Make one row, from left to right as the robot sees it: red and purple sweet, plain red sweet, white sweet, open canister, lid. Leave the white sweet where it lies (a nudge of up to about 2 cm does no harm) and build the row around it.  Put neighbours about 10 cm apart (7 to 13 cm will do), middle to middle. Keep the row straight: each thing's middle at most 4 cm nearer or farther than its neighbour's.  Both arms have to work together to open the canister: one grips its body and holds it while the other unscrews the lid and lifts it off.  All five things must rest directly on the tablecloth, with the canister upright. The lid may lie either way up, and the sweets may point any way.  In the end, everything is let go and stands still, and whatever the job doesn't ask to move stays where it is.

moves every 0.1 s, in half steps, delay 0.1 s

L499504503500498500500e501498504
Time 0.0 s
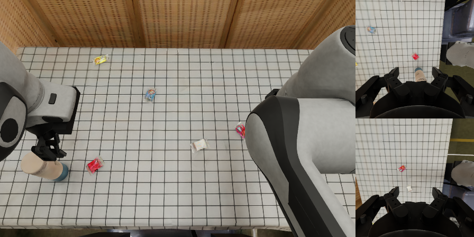C568 R555639298499600501499501400085e555554179 L432642297501600495497495400085e430553183

L496518506499492503500e501494515
L490540512498482507500e503486531
L487562517498476511500e502480548
L485574518497472514500e505478560
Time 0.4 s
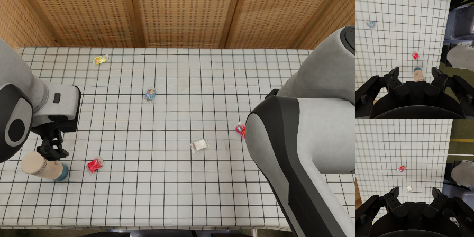C568 R555639298499600501499501400085e555554179 L431646298499600494505494400085e431552185

L485582516497468516500e505478566
L486588514499466515500e505480573
L489594506501466515500e504484577
L493596498500468513500e504488577
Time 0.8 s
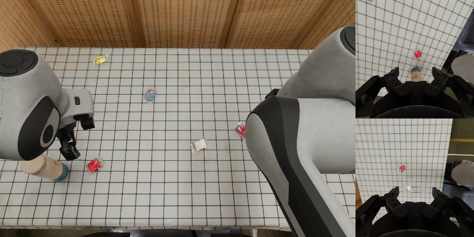C568 R555639298499600501499501400085e555554179 L428665301490599490533494406085e431547201

L498594494502468512500e503490580
L501590491502470510500e501494578
L505582485503474508500e501498572
L507570483502476506500e501502561
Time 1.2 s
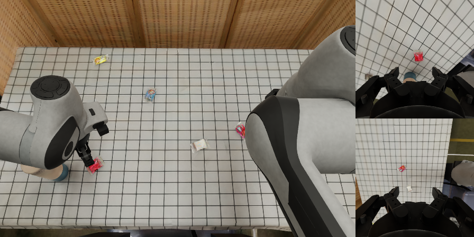C568 R555639298499600501499501400085e555554179 L428685298485598488554498416085e432546216

L508556482501482504500e501502549
L507540485501488502500e500504536
L505522492501492502500e499502522
L501508497e501500508
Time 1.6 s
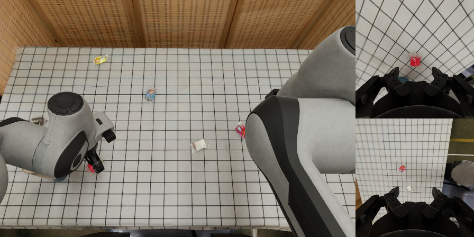C568 R555639298499600501499501400085e555554179 L429695295485598486564499423085e432546226

hold
hold
hold
hold
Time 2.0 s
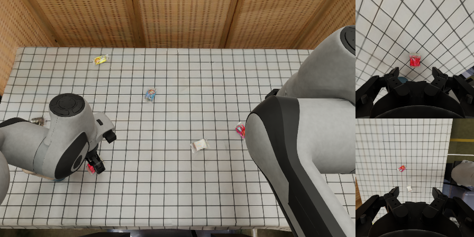C568 R555639298499600501499501400085e555554179 L429696295484598486565500424085e432546227

L495526498500502500476
L492552495502504499476
L489568493502504499480
L491560493502502499489
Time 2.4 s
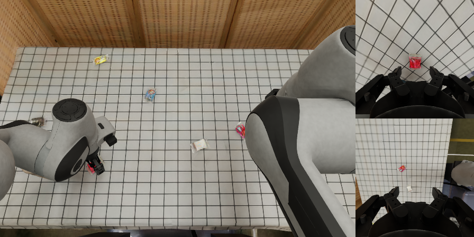C568 R555639298499600501499501400085e555554179 L428703293484598487564500423068e431547234

L492530501
L497514503500500500491
L499508503500500500491
L499508498500500500486
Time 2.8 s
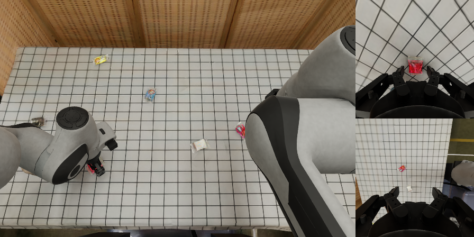C568 R555639298499600501499501400085e555554179 L427709293484598487563500423058e429550243

L500506500500500500493
L499502503500502500492
hold
L499502498500500500460
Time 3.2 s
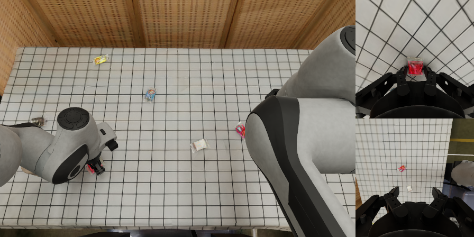C568 R555639298499600501499501400085e555554179 L427710293484598487563500422043e429550244

L501502496500500500460
L501502496500500500460
L501502496500500500463
L501502496500500500463
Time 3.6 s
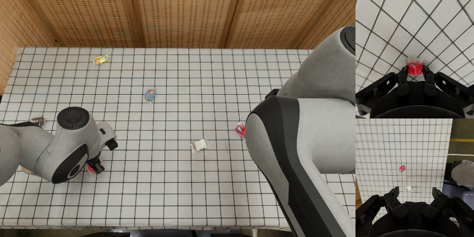C568 R555639298499600501499501400085e555554179 L427710294484598488563500422037e429550244

L501502496500500500463
L501502496
L501502496
L501502496
L501502496
L506470500
L511438502
L509446501
L503482497
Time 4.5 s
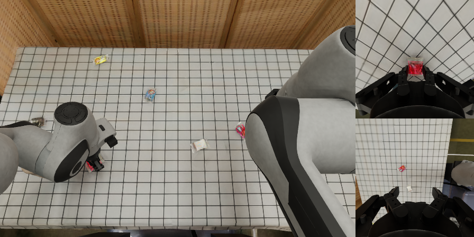C568 R555639298499600501499501400085e555554179 L428704295484598488563501422036e430548238

L501514496
L499506503
L497496503
L497498499
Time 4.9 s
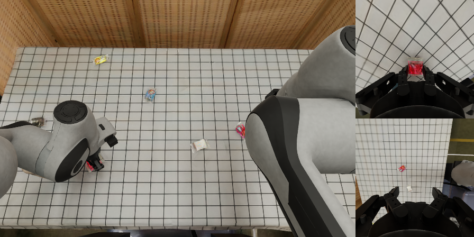C568 R555639298499600501499501400085e555554179 L429702294484598488563500422036e431548235

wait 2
L520496503498496501490
L541494508498492501490
L564492517498490501490
L569494520500488500490
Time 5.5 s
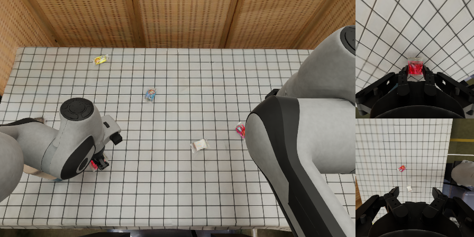C568 R555639298499600501499501400085e555554179 L432702295484598487565500424036e432548235

L562496518499488498490
L563496516497488499490
L566494517498488501490
L569494520500488500490
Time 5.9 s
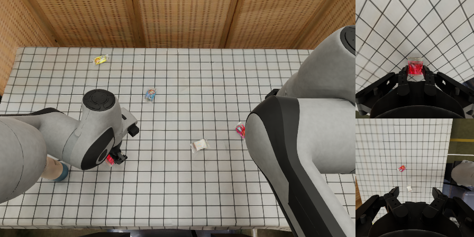C568 R555639298499600501499501400085e555554179 L447700299486598485572500431036e435548238

L568494518500488500490
L564496517497488499490
L566496519497488499490
L569494520498488501490
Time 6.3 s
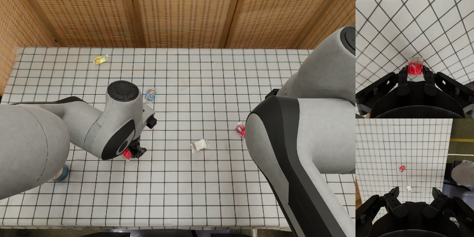C568 R555639298499600501499501400085e555554179 L461699303487598484578500438036e438550242

L568494518500488500490
L566494519500488500490
L566496517497488499490
L566496519498488501490
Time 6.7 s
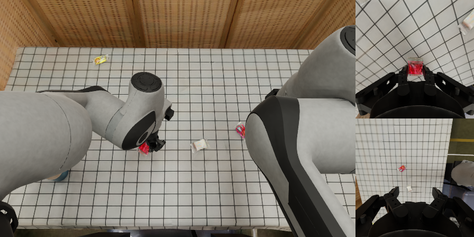C568 R555639298499600501499501400085e555554179 L475698307489598483584500445036e441552247

L569494520500488500490
L567500516500488500490
L565508515498488501490
L562512514497490499490
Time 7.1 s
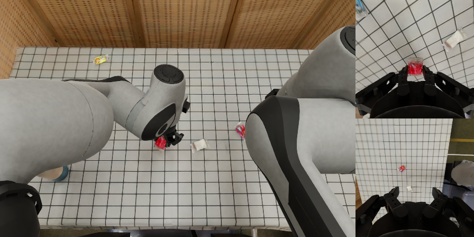C568 R555639298499600501499501400085e555554179 L489697311490598482588500453036e444555252

L542534504498494501490
L520556491500494500490
L505548492
L504524499
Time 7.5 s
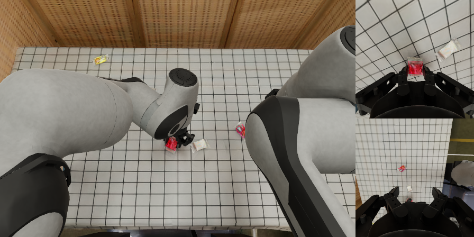C568 R555639298499600501499501400085e555554179 L497705311491598481591500458036e448560259

L499506504
L500510500
L501514497
L503506501500500500540
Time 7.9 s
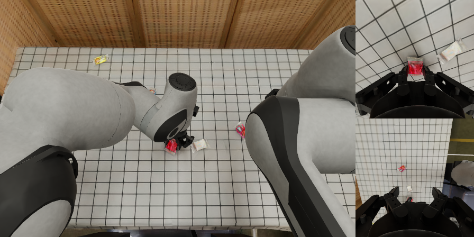C568 R555639298499600501499501400085e555554179 L497708311491598481591500458036e449561261

L503500501500500500540
L501500502500500500540
L500500500500500500540
L505466507500502500532
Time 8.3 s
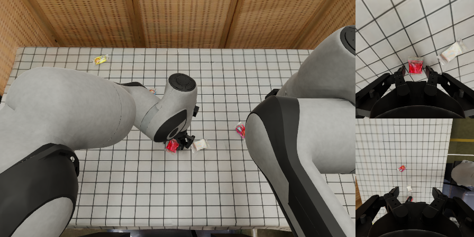C568 R555639298499600501499501400085e555554179 L497709311492598481591500458057e449561261

L509434514500502500524
L509398514498500501515
L505392507498500501506
L503406501
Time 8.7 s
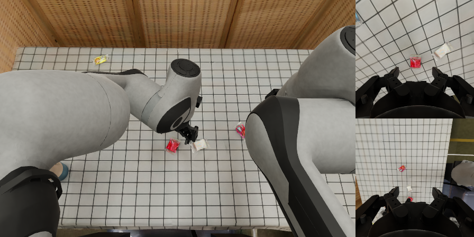C568 R555639298499600501499501400085e555554179 L498694314491598482591500458085e447557254

L501420497
L501460496
L501490497
L503508497
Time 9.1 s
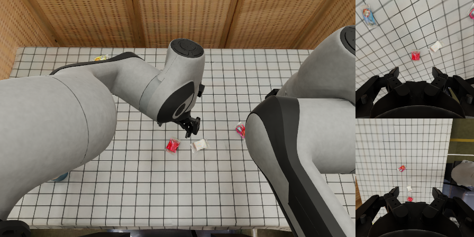C568 R555639298499600501499501400085e555554179 L498680314491598481591501458085e444552246

L504504499
hold
hold
hold
hold
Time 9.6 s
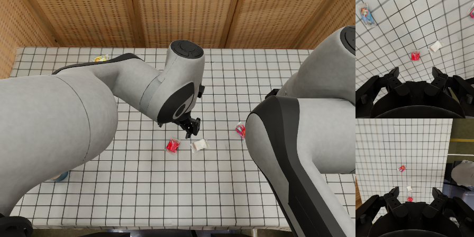C568 R555639298499600501499501400085e555554179 L498681314491598481591500458085e445552246

hold
L491502503498498501500e499502504
L462508512491496505500e495506517
L422516524482492509500e490514536
L387522534472490512500e484522555
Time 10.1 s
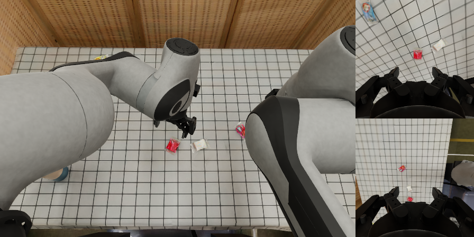C568 R555639298499600501499501400085e555554179 L493682315489597477592500460085e443553248

L357524535467488514500e479530565
L337522525461484516500e472534570
L321518511457482516500e466540570
L311510496454482514500e457546571
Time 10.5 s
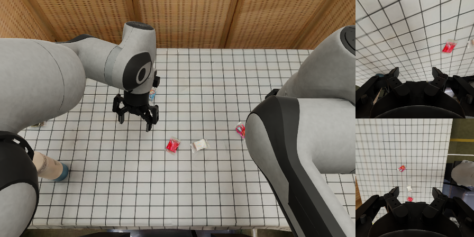C568 R555639298499600501499501400085e555554179 L460687319484586451596501471085e438559261

L312502481453480511500e453548564
L323492468452478509500e451548558
L339486460455478506500e453548551
L364484458461482504500e455546542
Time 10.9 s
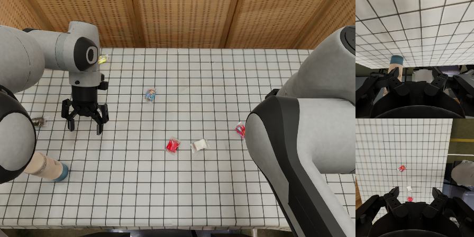C568 R555639298499600501499501400085e555554179 L421687313490562422599500488085e428568273

L392480460467484503500e464536530
L423482468475488503500e474530522
L458488483485494501500e486520514
L486494497494500502500e498508505
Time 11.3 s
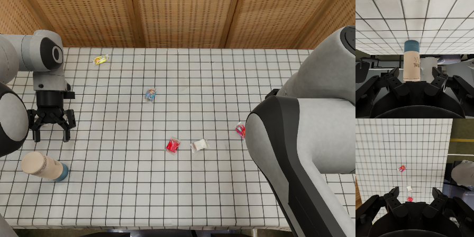C568 R555639298499600501499501400085e555554179 L400684305500545411600499499085e420575279

L501498502
L501498502
hold
L496500499
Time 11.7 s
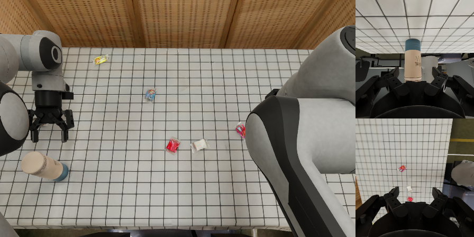C568 R555639298499600501499501400085e555554179 L399683305500543410600499499085e420575279

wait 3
R501504504500502500500e500496506
R502516518500510500500e500488523
R505536537500522500500e499478549
R508556552498532501500e498468577
R511570560498538501500e499468596
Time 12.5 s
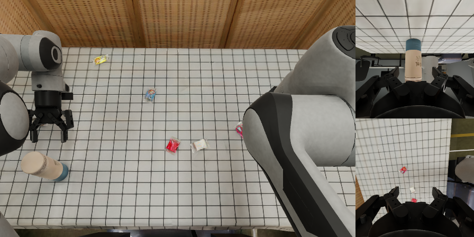C568 R556644302499600501487501401085e555551186 L399683305499543409600500499085e419576279

R512582564500542500500e499472609
R512594562499546498500e500478619
R512604557497548499500e501486627
R513608553499548498500e504496628
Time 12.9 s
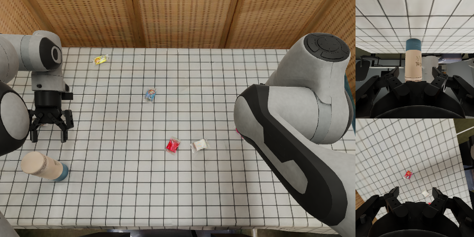C568 R559662315500600500455500411085e555546208 L399683305499542409600500499085e419576279

R514608544500548500500e504506624
R513604531500544500500e506514611
R513594523500540500500e506520600
R508580516500532500500e506522583
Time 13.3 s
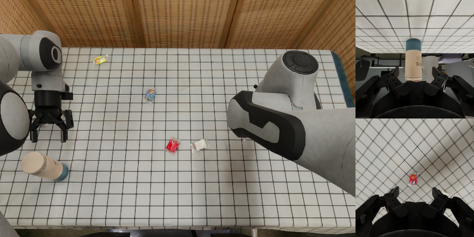C568 R562685322500600500427500432085e556547232 L399683305499542409600500499085e419576279

R503560509500524500500e505518560
R505532507500514500500e503512533
R501510504e502504510
hold
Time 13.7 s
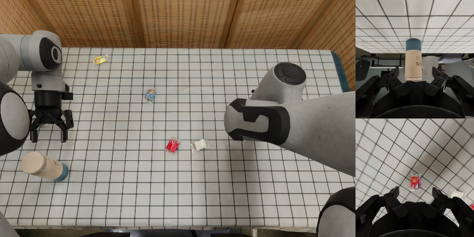C568 R563696324500600500417500444085e557551244 L399683305499542409600500499085e420576279

hold
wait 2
R500526500500500500476
R498552501500500500476
R499572503500502500481
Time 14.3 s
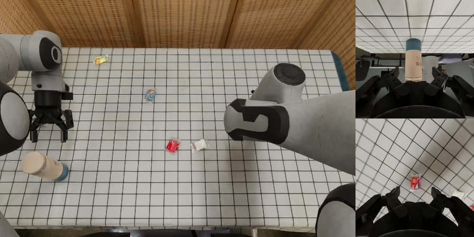C568 R562699324500600500417500444075e557552246 L399683305499542409600500499085e420576279

R499570504500502500491
R500538506502500499492
R499518504502500499492
R501504502499500498484
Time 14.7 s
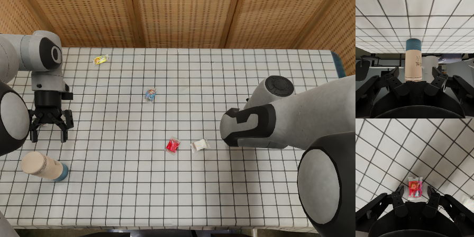C568 R562710324500600500417499445061e558557256 L399683305499542409600500499085e420576279

R500504500499500498492
R501504502500500500491
R501504502
R502504499500500500460
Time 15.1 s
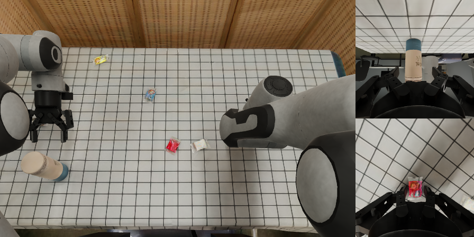C568 R562711324500600500417500445043e558557257 L399683305499542409600500499085e420576279

R500502500500498500460
R499504498500498500462
R499504498500500500463
R499504498500500500464
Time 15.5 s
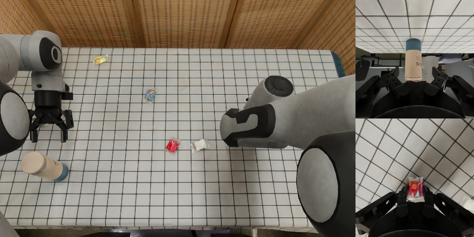C568 R562710324500600500417500444036e558557257 L399683305499542409600500499085e420576279

R499504498500500500464
R499504498
R499504498
R499504498
R499504498
R499474498
R499444498
R499420498
R499420496
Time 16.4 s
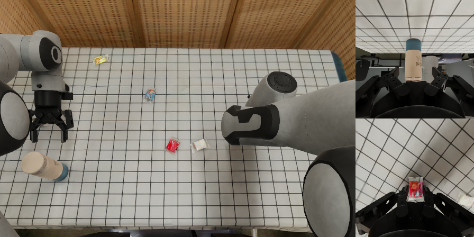C568 R562703325500600500417500444036e558554252 L399683305499542409600500499085e420576279

R499462496
R499492498
R500508500
hold
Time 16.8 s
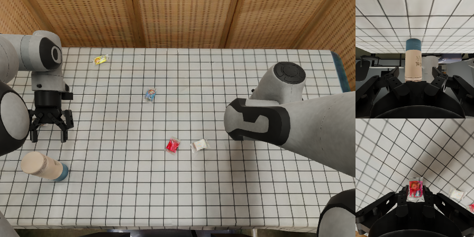C568 R562696324500600500417500444036e557551243 L399683305499542409600500499085e420576279

hold
hold
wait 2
R481500505e494500502
R429500515500496500490e483504511
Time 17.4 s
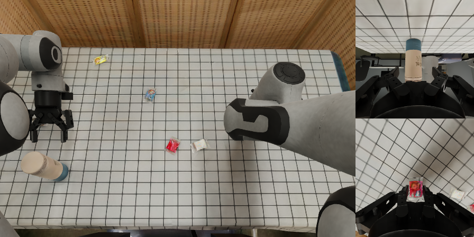C568 R562696324500600500417500444036e557551244 L399683305499542409600500499085e420576279

R356500526500490500490e464508519
R296502523499486498490e447512525
R264502505499486498490e435516526
R253502476499486498490e430516517
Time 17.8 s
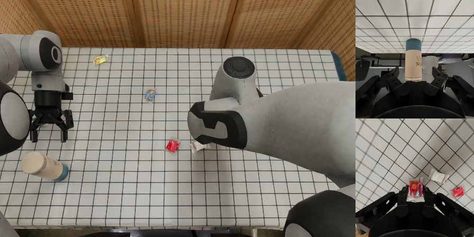C568 R528695328500600500422500437036e548552247 L399683305499542409600500499085e420576279

R260502448500486500490e429516509
R292504431500488500490e434516500
R344504433500490500490e448512498
R413504459e470508498
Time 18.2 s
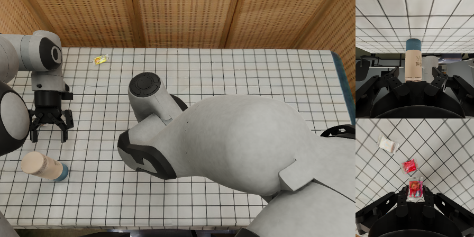C568 R479696315500600500429500429036e535555248 L399683305499542409600500499085e420576279

R475502490e490504502
R506502506
R506502504
hold
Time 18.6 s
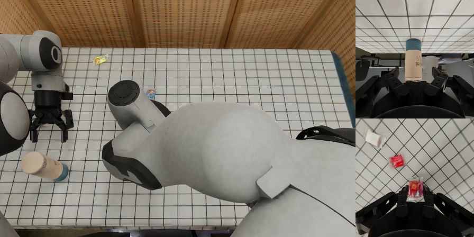C568 R472696312500600500430500429036e531556247 L399683305499542409600500499085e420576279

hold
hold
hold
R503522501
R501540502
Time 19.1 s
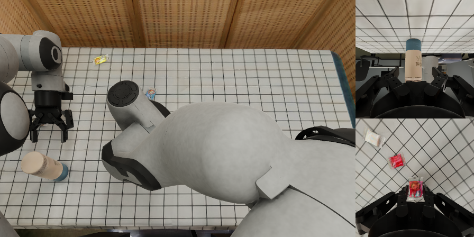C568 R472696312500600500430500429036e531556247 L399683305499542409600500499085e420576279

R501536502
R499526503
R497516503
R498524501
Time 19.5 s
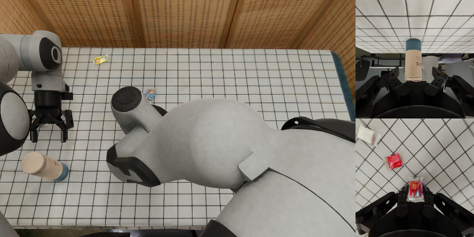C568 R473702312500600500430500429036e529559251 L399683305499542409600500499085e420576279

R498524501
R499512503
R497508503
R499512503
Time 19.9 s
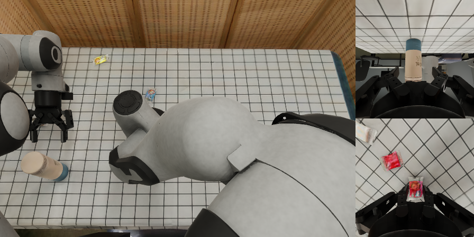C568 R473706311500600500430500429036e527561253 L399683305499542409600500499085e420576279

R498516501
R499514503
R499508503
R499504503
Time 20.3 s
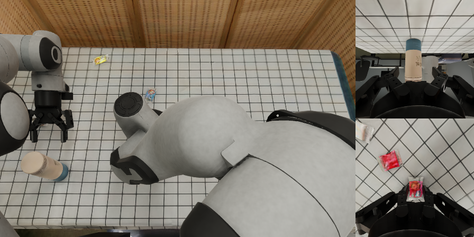C568 R472709312500600500430500429036e526562255 L399683305499542409600500499085e420576279

hold
hold
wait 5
R500500500500500500540
R500500500500500500540
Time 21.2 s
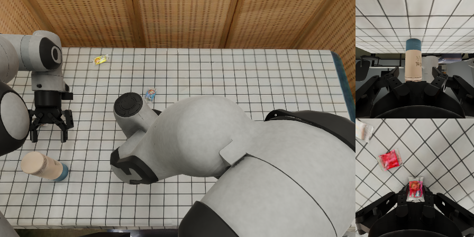C568 R472709312500600500430500429036e526562255 L399683305499542409600500499085e420576279

R500500500500500500540
R500498500500500500539
R500474500500500500529
R500448500500500500520
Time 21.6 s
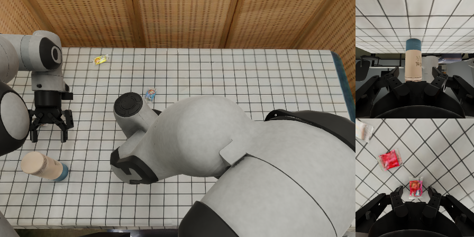C568 R472709312500600500430500429065e526562255 L399683305499542409600500499085e420576279

R501416497498500501510
R502408493
R504410494
R504412494
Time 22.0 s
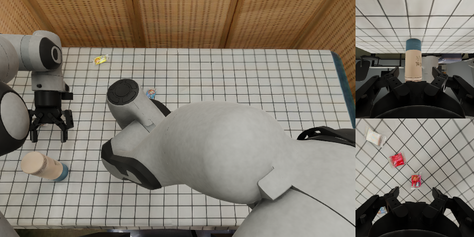C568 R472692313500600500430500429085e532555246 L399683305499542409600500499085e420576279

R502422495
R502432495
R501468496
R501492496
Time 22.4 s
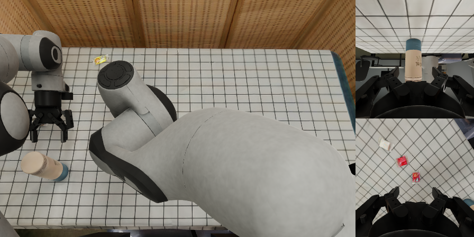C568 R472677312500600500430500429085e538551238 L399683305499542409600500499085e420576279

R501504497
hold
hold
hold
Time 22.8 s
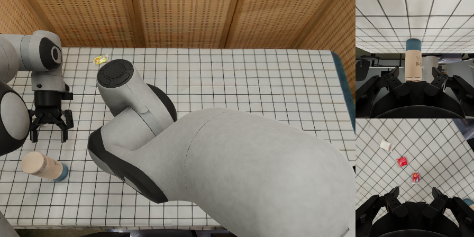C568 R472677312500600500430500429085e538550237 L399683305499542409600500499085e419576279

hold
L495510481
L490520461
L491528446
L494524449
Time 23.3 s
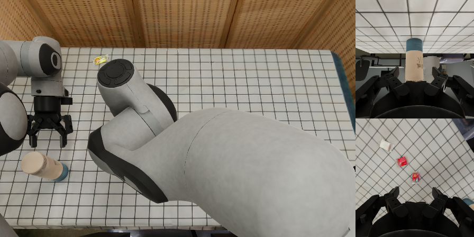C568 R472677312500600500430499429085e538550237 L398686300499542409600500499085e419575279

L498518458
L499512475
L499510479
L500508481
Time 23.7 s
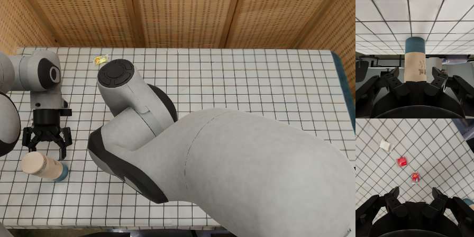C568 R472677312500600500430499429085e538550237 L397689292499542409600500499085e419572276

L501508478
L500508483
L499506485
L498504490
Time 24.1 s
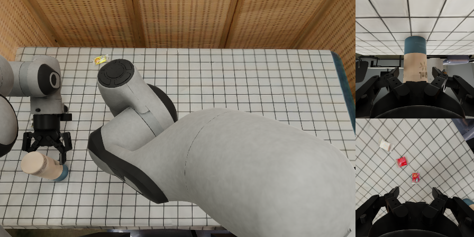C568 R472677312500600500430499429085e538550237 L397691289499542409600500499085e419571275

L500504489500500500489
L500504489500500500489
L500506487500500500492
L500504494503500501460
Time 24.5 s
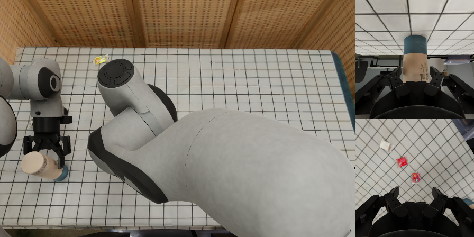C568 R472677312500600500430499429085e538550237 L397692286499541409600500499073e418571275

L499500498503500501460
L500498500502500499460
L501500497500500500460
L501500497500500500460
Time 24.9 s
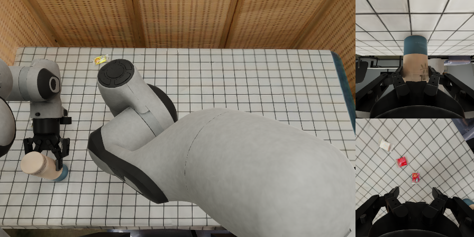C568 R472677312500600500430499429085e538550237 L397692286499542409600500499060e418571275

L501500497500500500460
L501500497500500500460
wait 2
R500490500 L510472498
R500480500 L520442501500496500490
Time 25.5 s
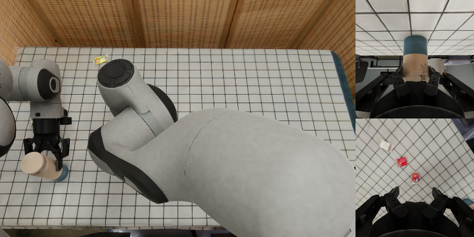C568 R472677312500600500430499429085e538550237 L397692286499542409600500499060e419570274

R500484500 L516446503
R500482500 L535476509500494500490
R500480500 L560506506498492501490
R501474502 L567502508498492501490
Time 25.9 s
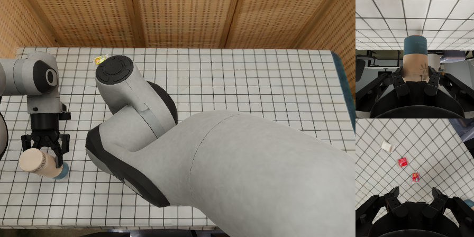C568 R472673312500600500430499429085e539549235 L403685286503542409600500503060e420566270

R504470501 L562492512500492500490
R509472501 L560490512500488500490
R509472501499502498500 L557496511500490500490
R513474500 L562496512500492500490
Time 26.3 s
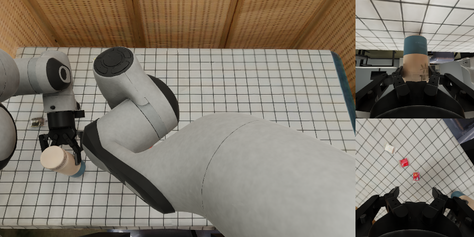C568 R473668312500600500430499429085e541548232 L415685288508542410600500508060e422566271

R517476500500504500500 L566496512500490500490
R520478501 L557496511500490500490
R525482499500504500500 L559496511500490500490
R527486499500506500500 L566498512500488500490
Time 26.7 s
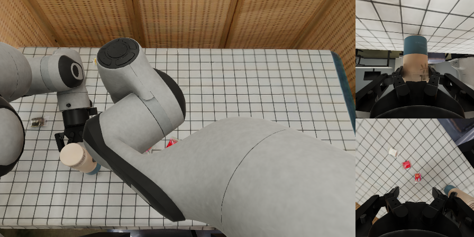C568 R477662312500600500428500430085e544547227 L429684290514543411599500515060e425567271

R526488501 L560498512500490500490
R528490501502504499500 L560498512498492501490
R530492500500506500500 L564498513497490499490
R530496500 L560498512499490498490
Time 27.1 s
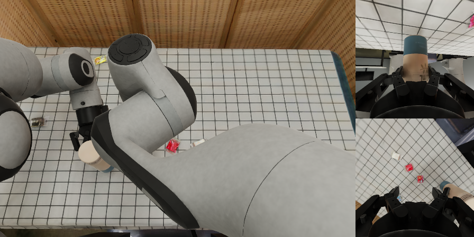C568 R483659312500600500426500433085e547546224 L442684292520542412598500522060e428567272

R530496502500504500500 L561498510500492500490
R530498500500506500500 L564496513500490500490
R528498501500506500500 L562496512500490500490
R530498500500506500500 L560498512500490500490
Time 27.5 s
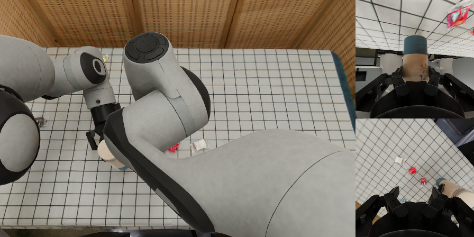C568 R490659312500600500423500436085e549546221 L455684294526542413596500528060e430567273

R530498500500506500500 L564498513500490500490
R530498500 L560498512500492500490
R530498500502504499500 L564498513500492500490
R532498499500506500500 L564498513500488500490
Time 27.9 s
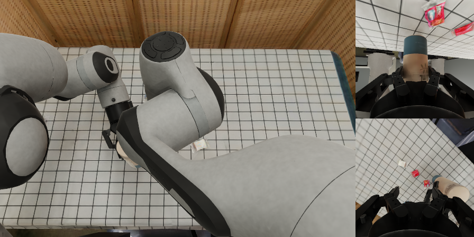C568 R496658312500600500421500439085e552546218 L468684296531543415594500534060e433568273

R530498502 L558498513500490500490
R530498502500504500500 L562498512500492500490
R530498500502506499500 L567498514499490498490
R530498500502506499500 L560498512499490498490
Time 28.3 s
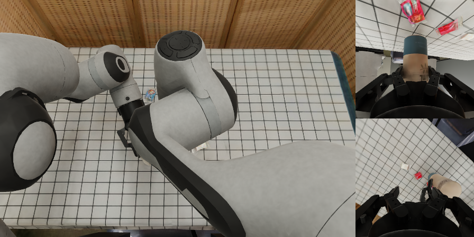C568 R502658311500600499419499442085e553546216 L481684298537543417591500541060e435569274

R530498502502506499500 L559498511498490501490
R532500501500506500500 L565496515500488500490
R532500501 L562498514500490500490
R532496501499504498500 L564498511500492500490
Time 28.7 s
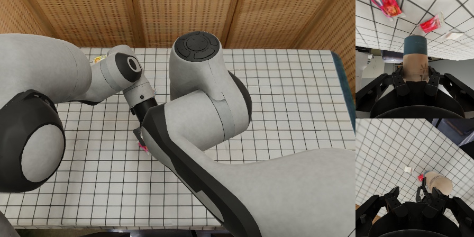C568 R508658311500600500416499446085e555546213 L492684300542543420588500547060e438570274

R532496501501506497500 L564498513499490498490
R530498502 L560498514499490498490
R530500500502504499500 L562498512500492500490
R530498502500506500500 L567496514500490500490
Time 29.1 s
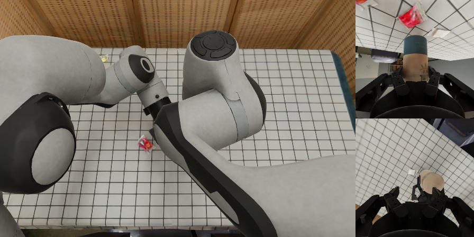C568 R515657311500600500414500448085e557546210 L506684302548543423585500553060e441571275

R531498504500506500500 L562496514500490500490
R532498501500504500500 L562498512497490499490
R532498499502506499500 L565498515497490499490
R532498499 L562496514500490500490
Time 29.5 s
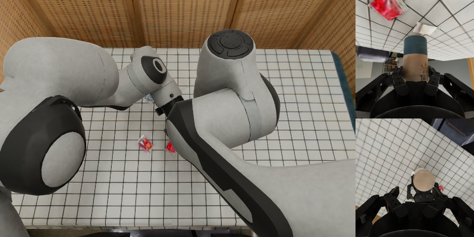C568 R521657311500600499412499452085e558546208 L519684304553542426581500558060e445573276

R532498501502504499500 L564496513500492500490
R532500501500506500500 L564496513499490498490
R531498504 L560498514499490498490
R530496502499504498500 L564500513500490500490
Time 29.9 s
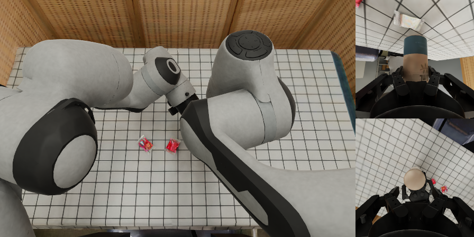C568 R528656311499600500410499456085e559546206 L532684306558542430577500564060e448575277

R532498501499506498500 L566496512500490500490
R532498501 L562494514500490500490
R534498500502504499500 L548516510499492498490
R532498499502506499500 L536532510499494498490
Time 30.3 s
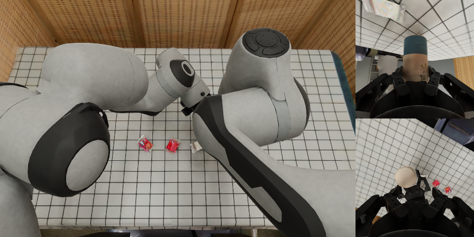C568 R534656311500600499409500459085e560546204 L545685308562543434573500568060e452578278

R530498500 L527534509
R529498502500504500500 L517516507
R529498502500506500500 L508500505
R528498501 L502500506
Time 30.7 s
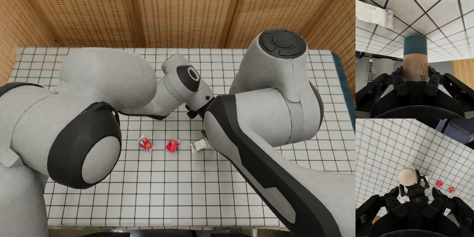C568 R540656311499600500407499463085e561547202 L549691309563542435572500570060e454582281

R521498499499502498500 L501502504
R515500499 L503502503
R516498503502504499500 L503500503
R512498504 L503500503
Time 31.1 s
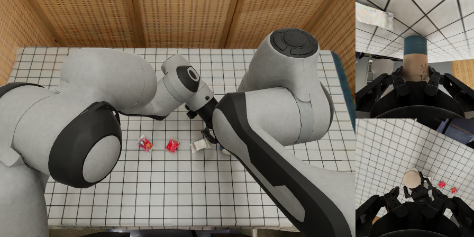C568 R544655311500600499406500465085e561547202 L549692309563542435572500570060e454583281

R513500502 L503500503
R513502500499502498500 L503500503
R515500501 L503500503
R510498503 L503498503
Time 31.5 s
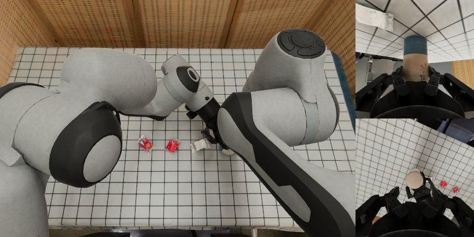C568 R547655311500600500406500466085e561547201 L549692309563542435572500570060e454583281

R503498503 L503498503
hold
hold
hold
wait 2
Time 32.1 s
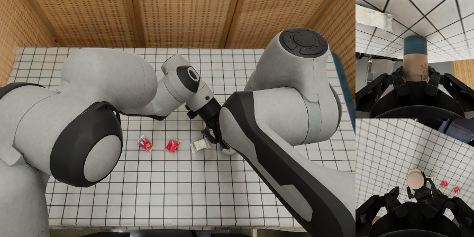C568 R547655311500600500406500466085e561547202 L549692309563542435572500570060e455583281

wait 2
R503528497
R506550494
R507554495
R504538499
R501526502
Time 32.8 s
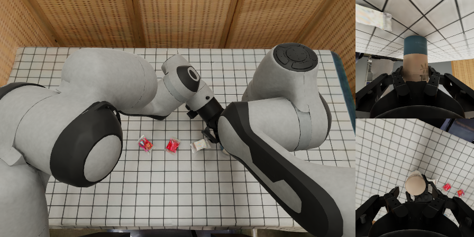C568 R548664310500600499406500467085e561546205 L549692309563542435572500570060e455583281

R500528500
R500526500
R500518500
R500516500
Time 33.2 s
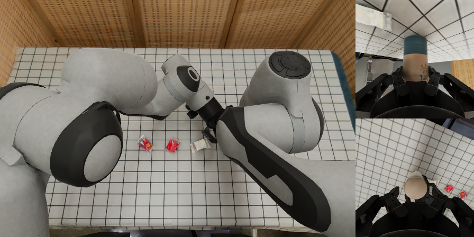C568 R548669310501600499406500467085e560546209 L549692309563542435572500570060e455583281

R500514500
R500514500501500502489
R500514500501500502489
R500512500501500502494
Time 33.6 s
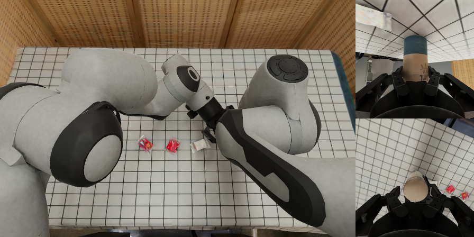C568 R549671310500600500406500467077e560546210 L549692309563542435572500570060e455583281

R498508501500500500460
R498502501500500500460
R498500501500500500460
R500500500500500500460
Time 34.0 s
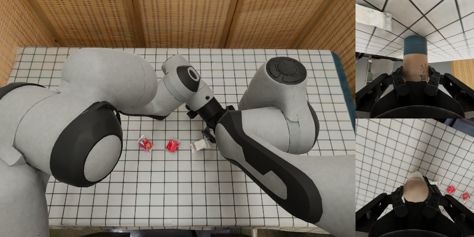C568 R549673310500600499406500467062e560546212 L549692309563542435572500570060e455583281

R500500500500500500460
R500502500502500499460
R500500500500482500490
R500500500500466500490
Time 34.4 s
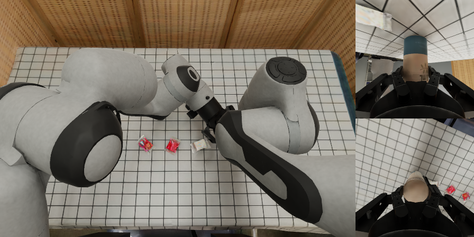C568 R549673310500600499406500467061e560546212 L549692309563542435572500570060e455583281

R500500500501462502490
R500500500501462502490
R500498500501462502490
R500498500500462500490
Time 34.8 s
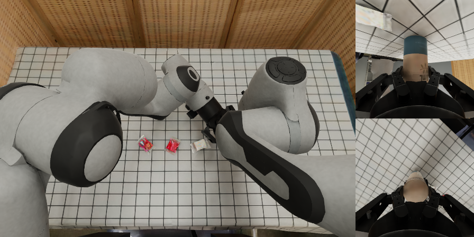C568 R548673310500600499421500439061e561546212 L549692309563542435571500570060e455583281

R500498500502462499490
R500498500501462502490
R499498498501462502490
R499498498501462502490
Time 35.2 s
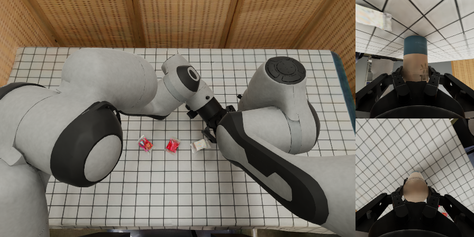C568 R548673310501600500442500419061e562546212 L549692309563542435572500570060e455583281

R499498498500462500490
R499498498501462502490
R500498500501462502490
R500498500501462502490
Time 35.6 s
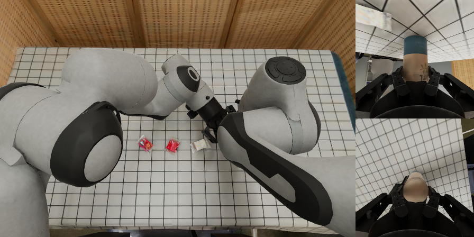C568 R549673310501600500468500405061e563546212 L549692309563542435572500570060e455583281

R500498500500462500490
R499498498500462500490
R499498498501462502490
R499498498501462502490
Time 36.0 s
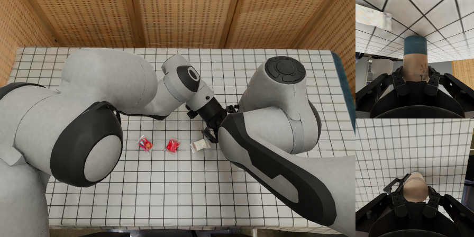C568 R548673310501600499497499400061e564546212 L549692309563542435572500570060e455583281

R499496498501462502490
R499492498501462502490
R499484498501462502490
R500480500500464500490
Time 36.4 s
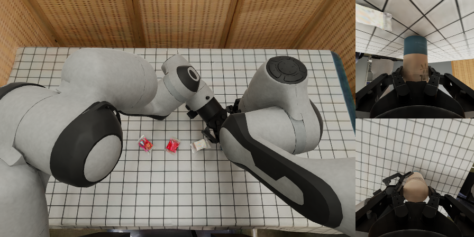C568 R548672310500600500527500404061e566546211 L549692309563542435572500570060e455583281

R499472498500474500490
R499468498501484502490
R501460497501492502490
R501460497
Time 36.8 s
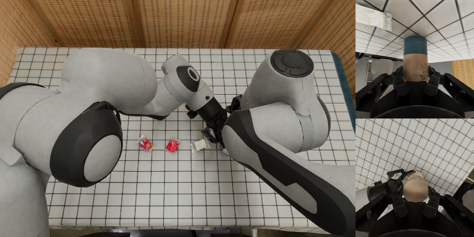C568 R548666310500600500543500410061e568547208 L549692309563542435572500570060e455583281

R499478498
R497494499
R499504498
hold
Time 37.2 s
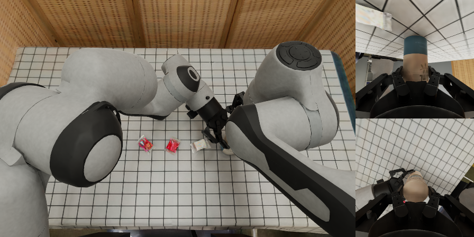C568 R549662310500600500543500410061e570548205 L549692309563542435572500570060e455583281

hold
hold
R528500501 L500500500500498500525
R555500499500504500490 L500500500500498500525
R574500499 L497500499500500500525
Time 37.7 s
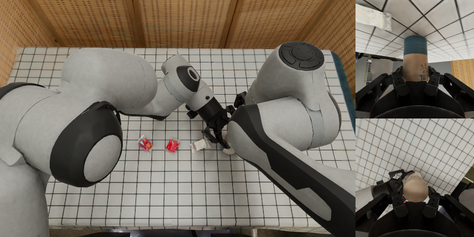C568 R550662310500600500543500410061e570548205 L549692309564542435571500570060e455583281

R569496496500502500490 L497500499500502500518
R563496497 L497502499500502500510
R563510498500502500490 L487496511
R561524499501504502490 L477488523
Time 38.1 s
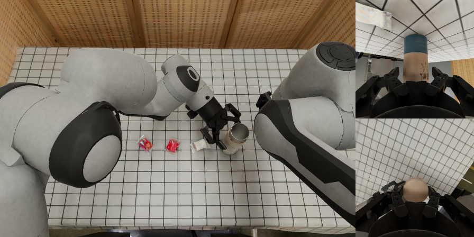C568 R567662310500600500540499408061e571548203 L549691309564542435571500570084e454583281

R551528501 L471486525
R525546499502502499490 L467482527
R504560501 L465480532
R497572499500502500490 L462476537
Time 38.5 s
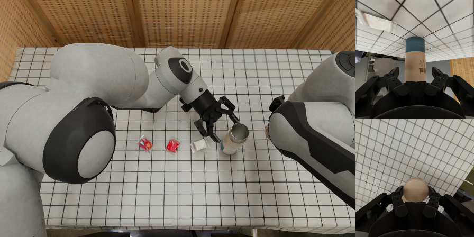C568 R576670310500600500538500407061e570547208 L543688315564542436571500570084e451582282

R501568502 L463468533
R499564504 L469466526
R497566503 L471464525
R496568501 L474466522
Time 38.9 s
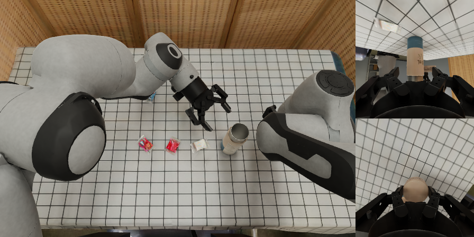C568 R576684310500600500537499407061e566547221 L536680322564542436571500570084e448581281

R499564503 L480472516
R499558503 L486476509
R499538503 L491486505
R497528503 L494496502
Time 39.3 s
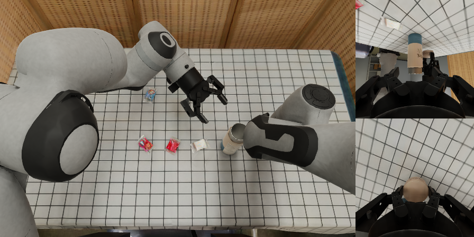C568 R576696309500600499537499407061e560548235 L533675326564542435571500570084e446579281

R499526503 L497504499
R500530500 L499504498
R498526501 L497504499
R497516503 L497504499
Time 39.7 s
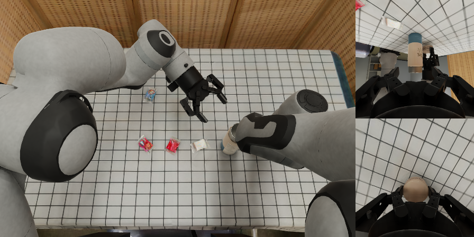C568 R576703309500600500537499407061e554551244 L533674326564542435571500570084e446578280

R501508502 L497504499
R501510502
R498512501
R498514501
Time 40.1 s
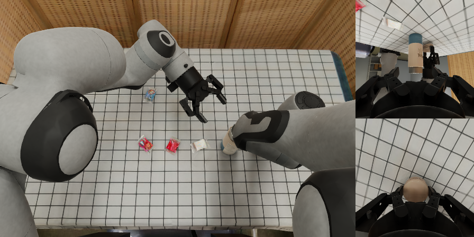C568 R575705310500600500537500407061e553552247 L532674326564542435571500570084e446578281

R501512502
R501508502
R501506502
hold
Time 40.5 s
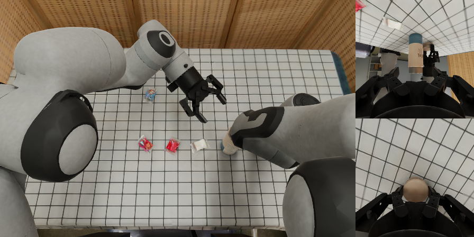C568 R576708310500600500537500407061e552553249 L532674326563542435571500570084e446578281

hold
hold
hold
hold
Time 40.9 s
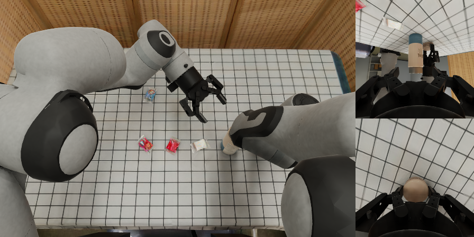C568 R575708310500600500537500407061e552553250 L532674326563542435572500570084e446578281

hold
R500498500500502500524
R500498500500502500524
R500498500500500500524
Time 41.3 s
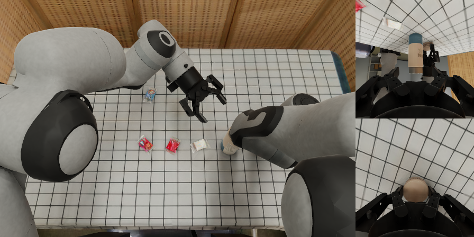C568 R575708310500600500537500407061e552553250 L532674326563542435572500570084e446578281

R499498498500500500516
R499466498500500500506
R499434498
R496398495
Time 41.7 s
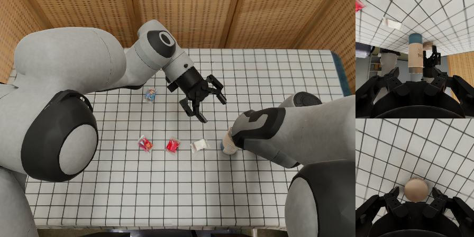C568 R576704311500600500537500407085e554552245 L532674326563542435572500570084e446578281

R499386492
R502398493
R501416496
R499464496
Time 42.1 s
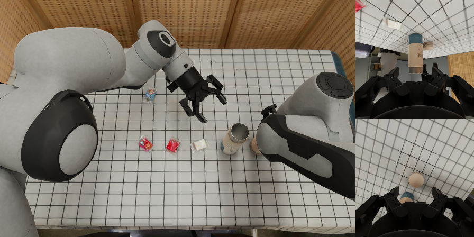C568 R576682310499600501537501407085e569547220 L532674326563542435572500570084e446578281

R499494496
R501508496
hold
hold
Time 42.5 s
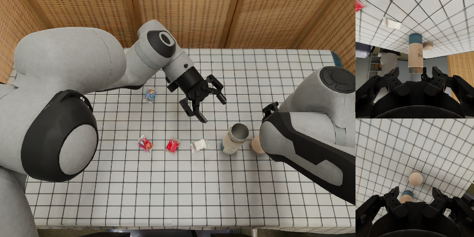C568 R575679310500600500537500407085e570547216 L532674326563542435572500570084e446578281

hold
hold
hold
hold
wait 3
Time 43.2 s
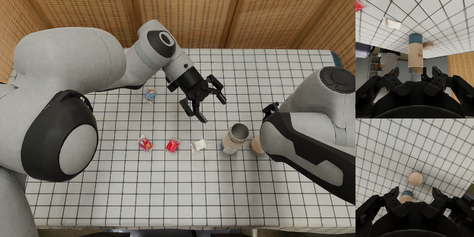C568 R576680310500600500537500407085e570547216 L532674326563542435572500570084e446578281

hold
hold
hold
hold
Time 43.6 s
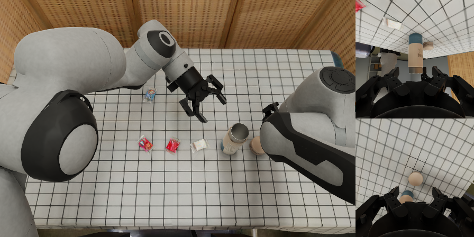C568 R575680310500600500537500407085e570547216 L532674326563542435572500570084e446579281

done
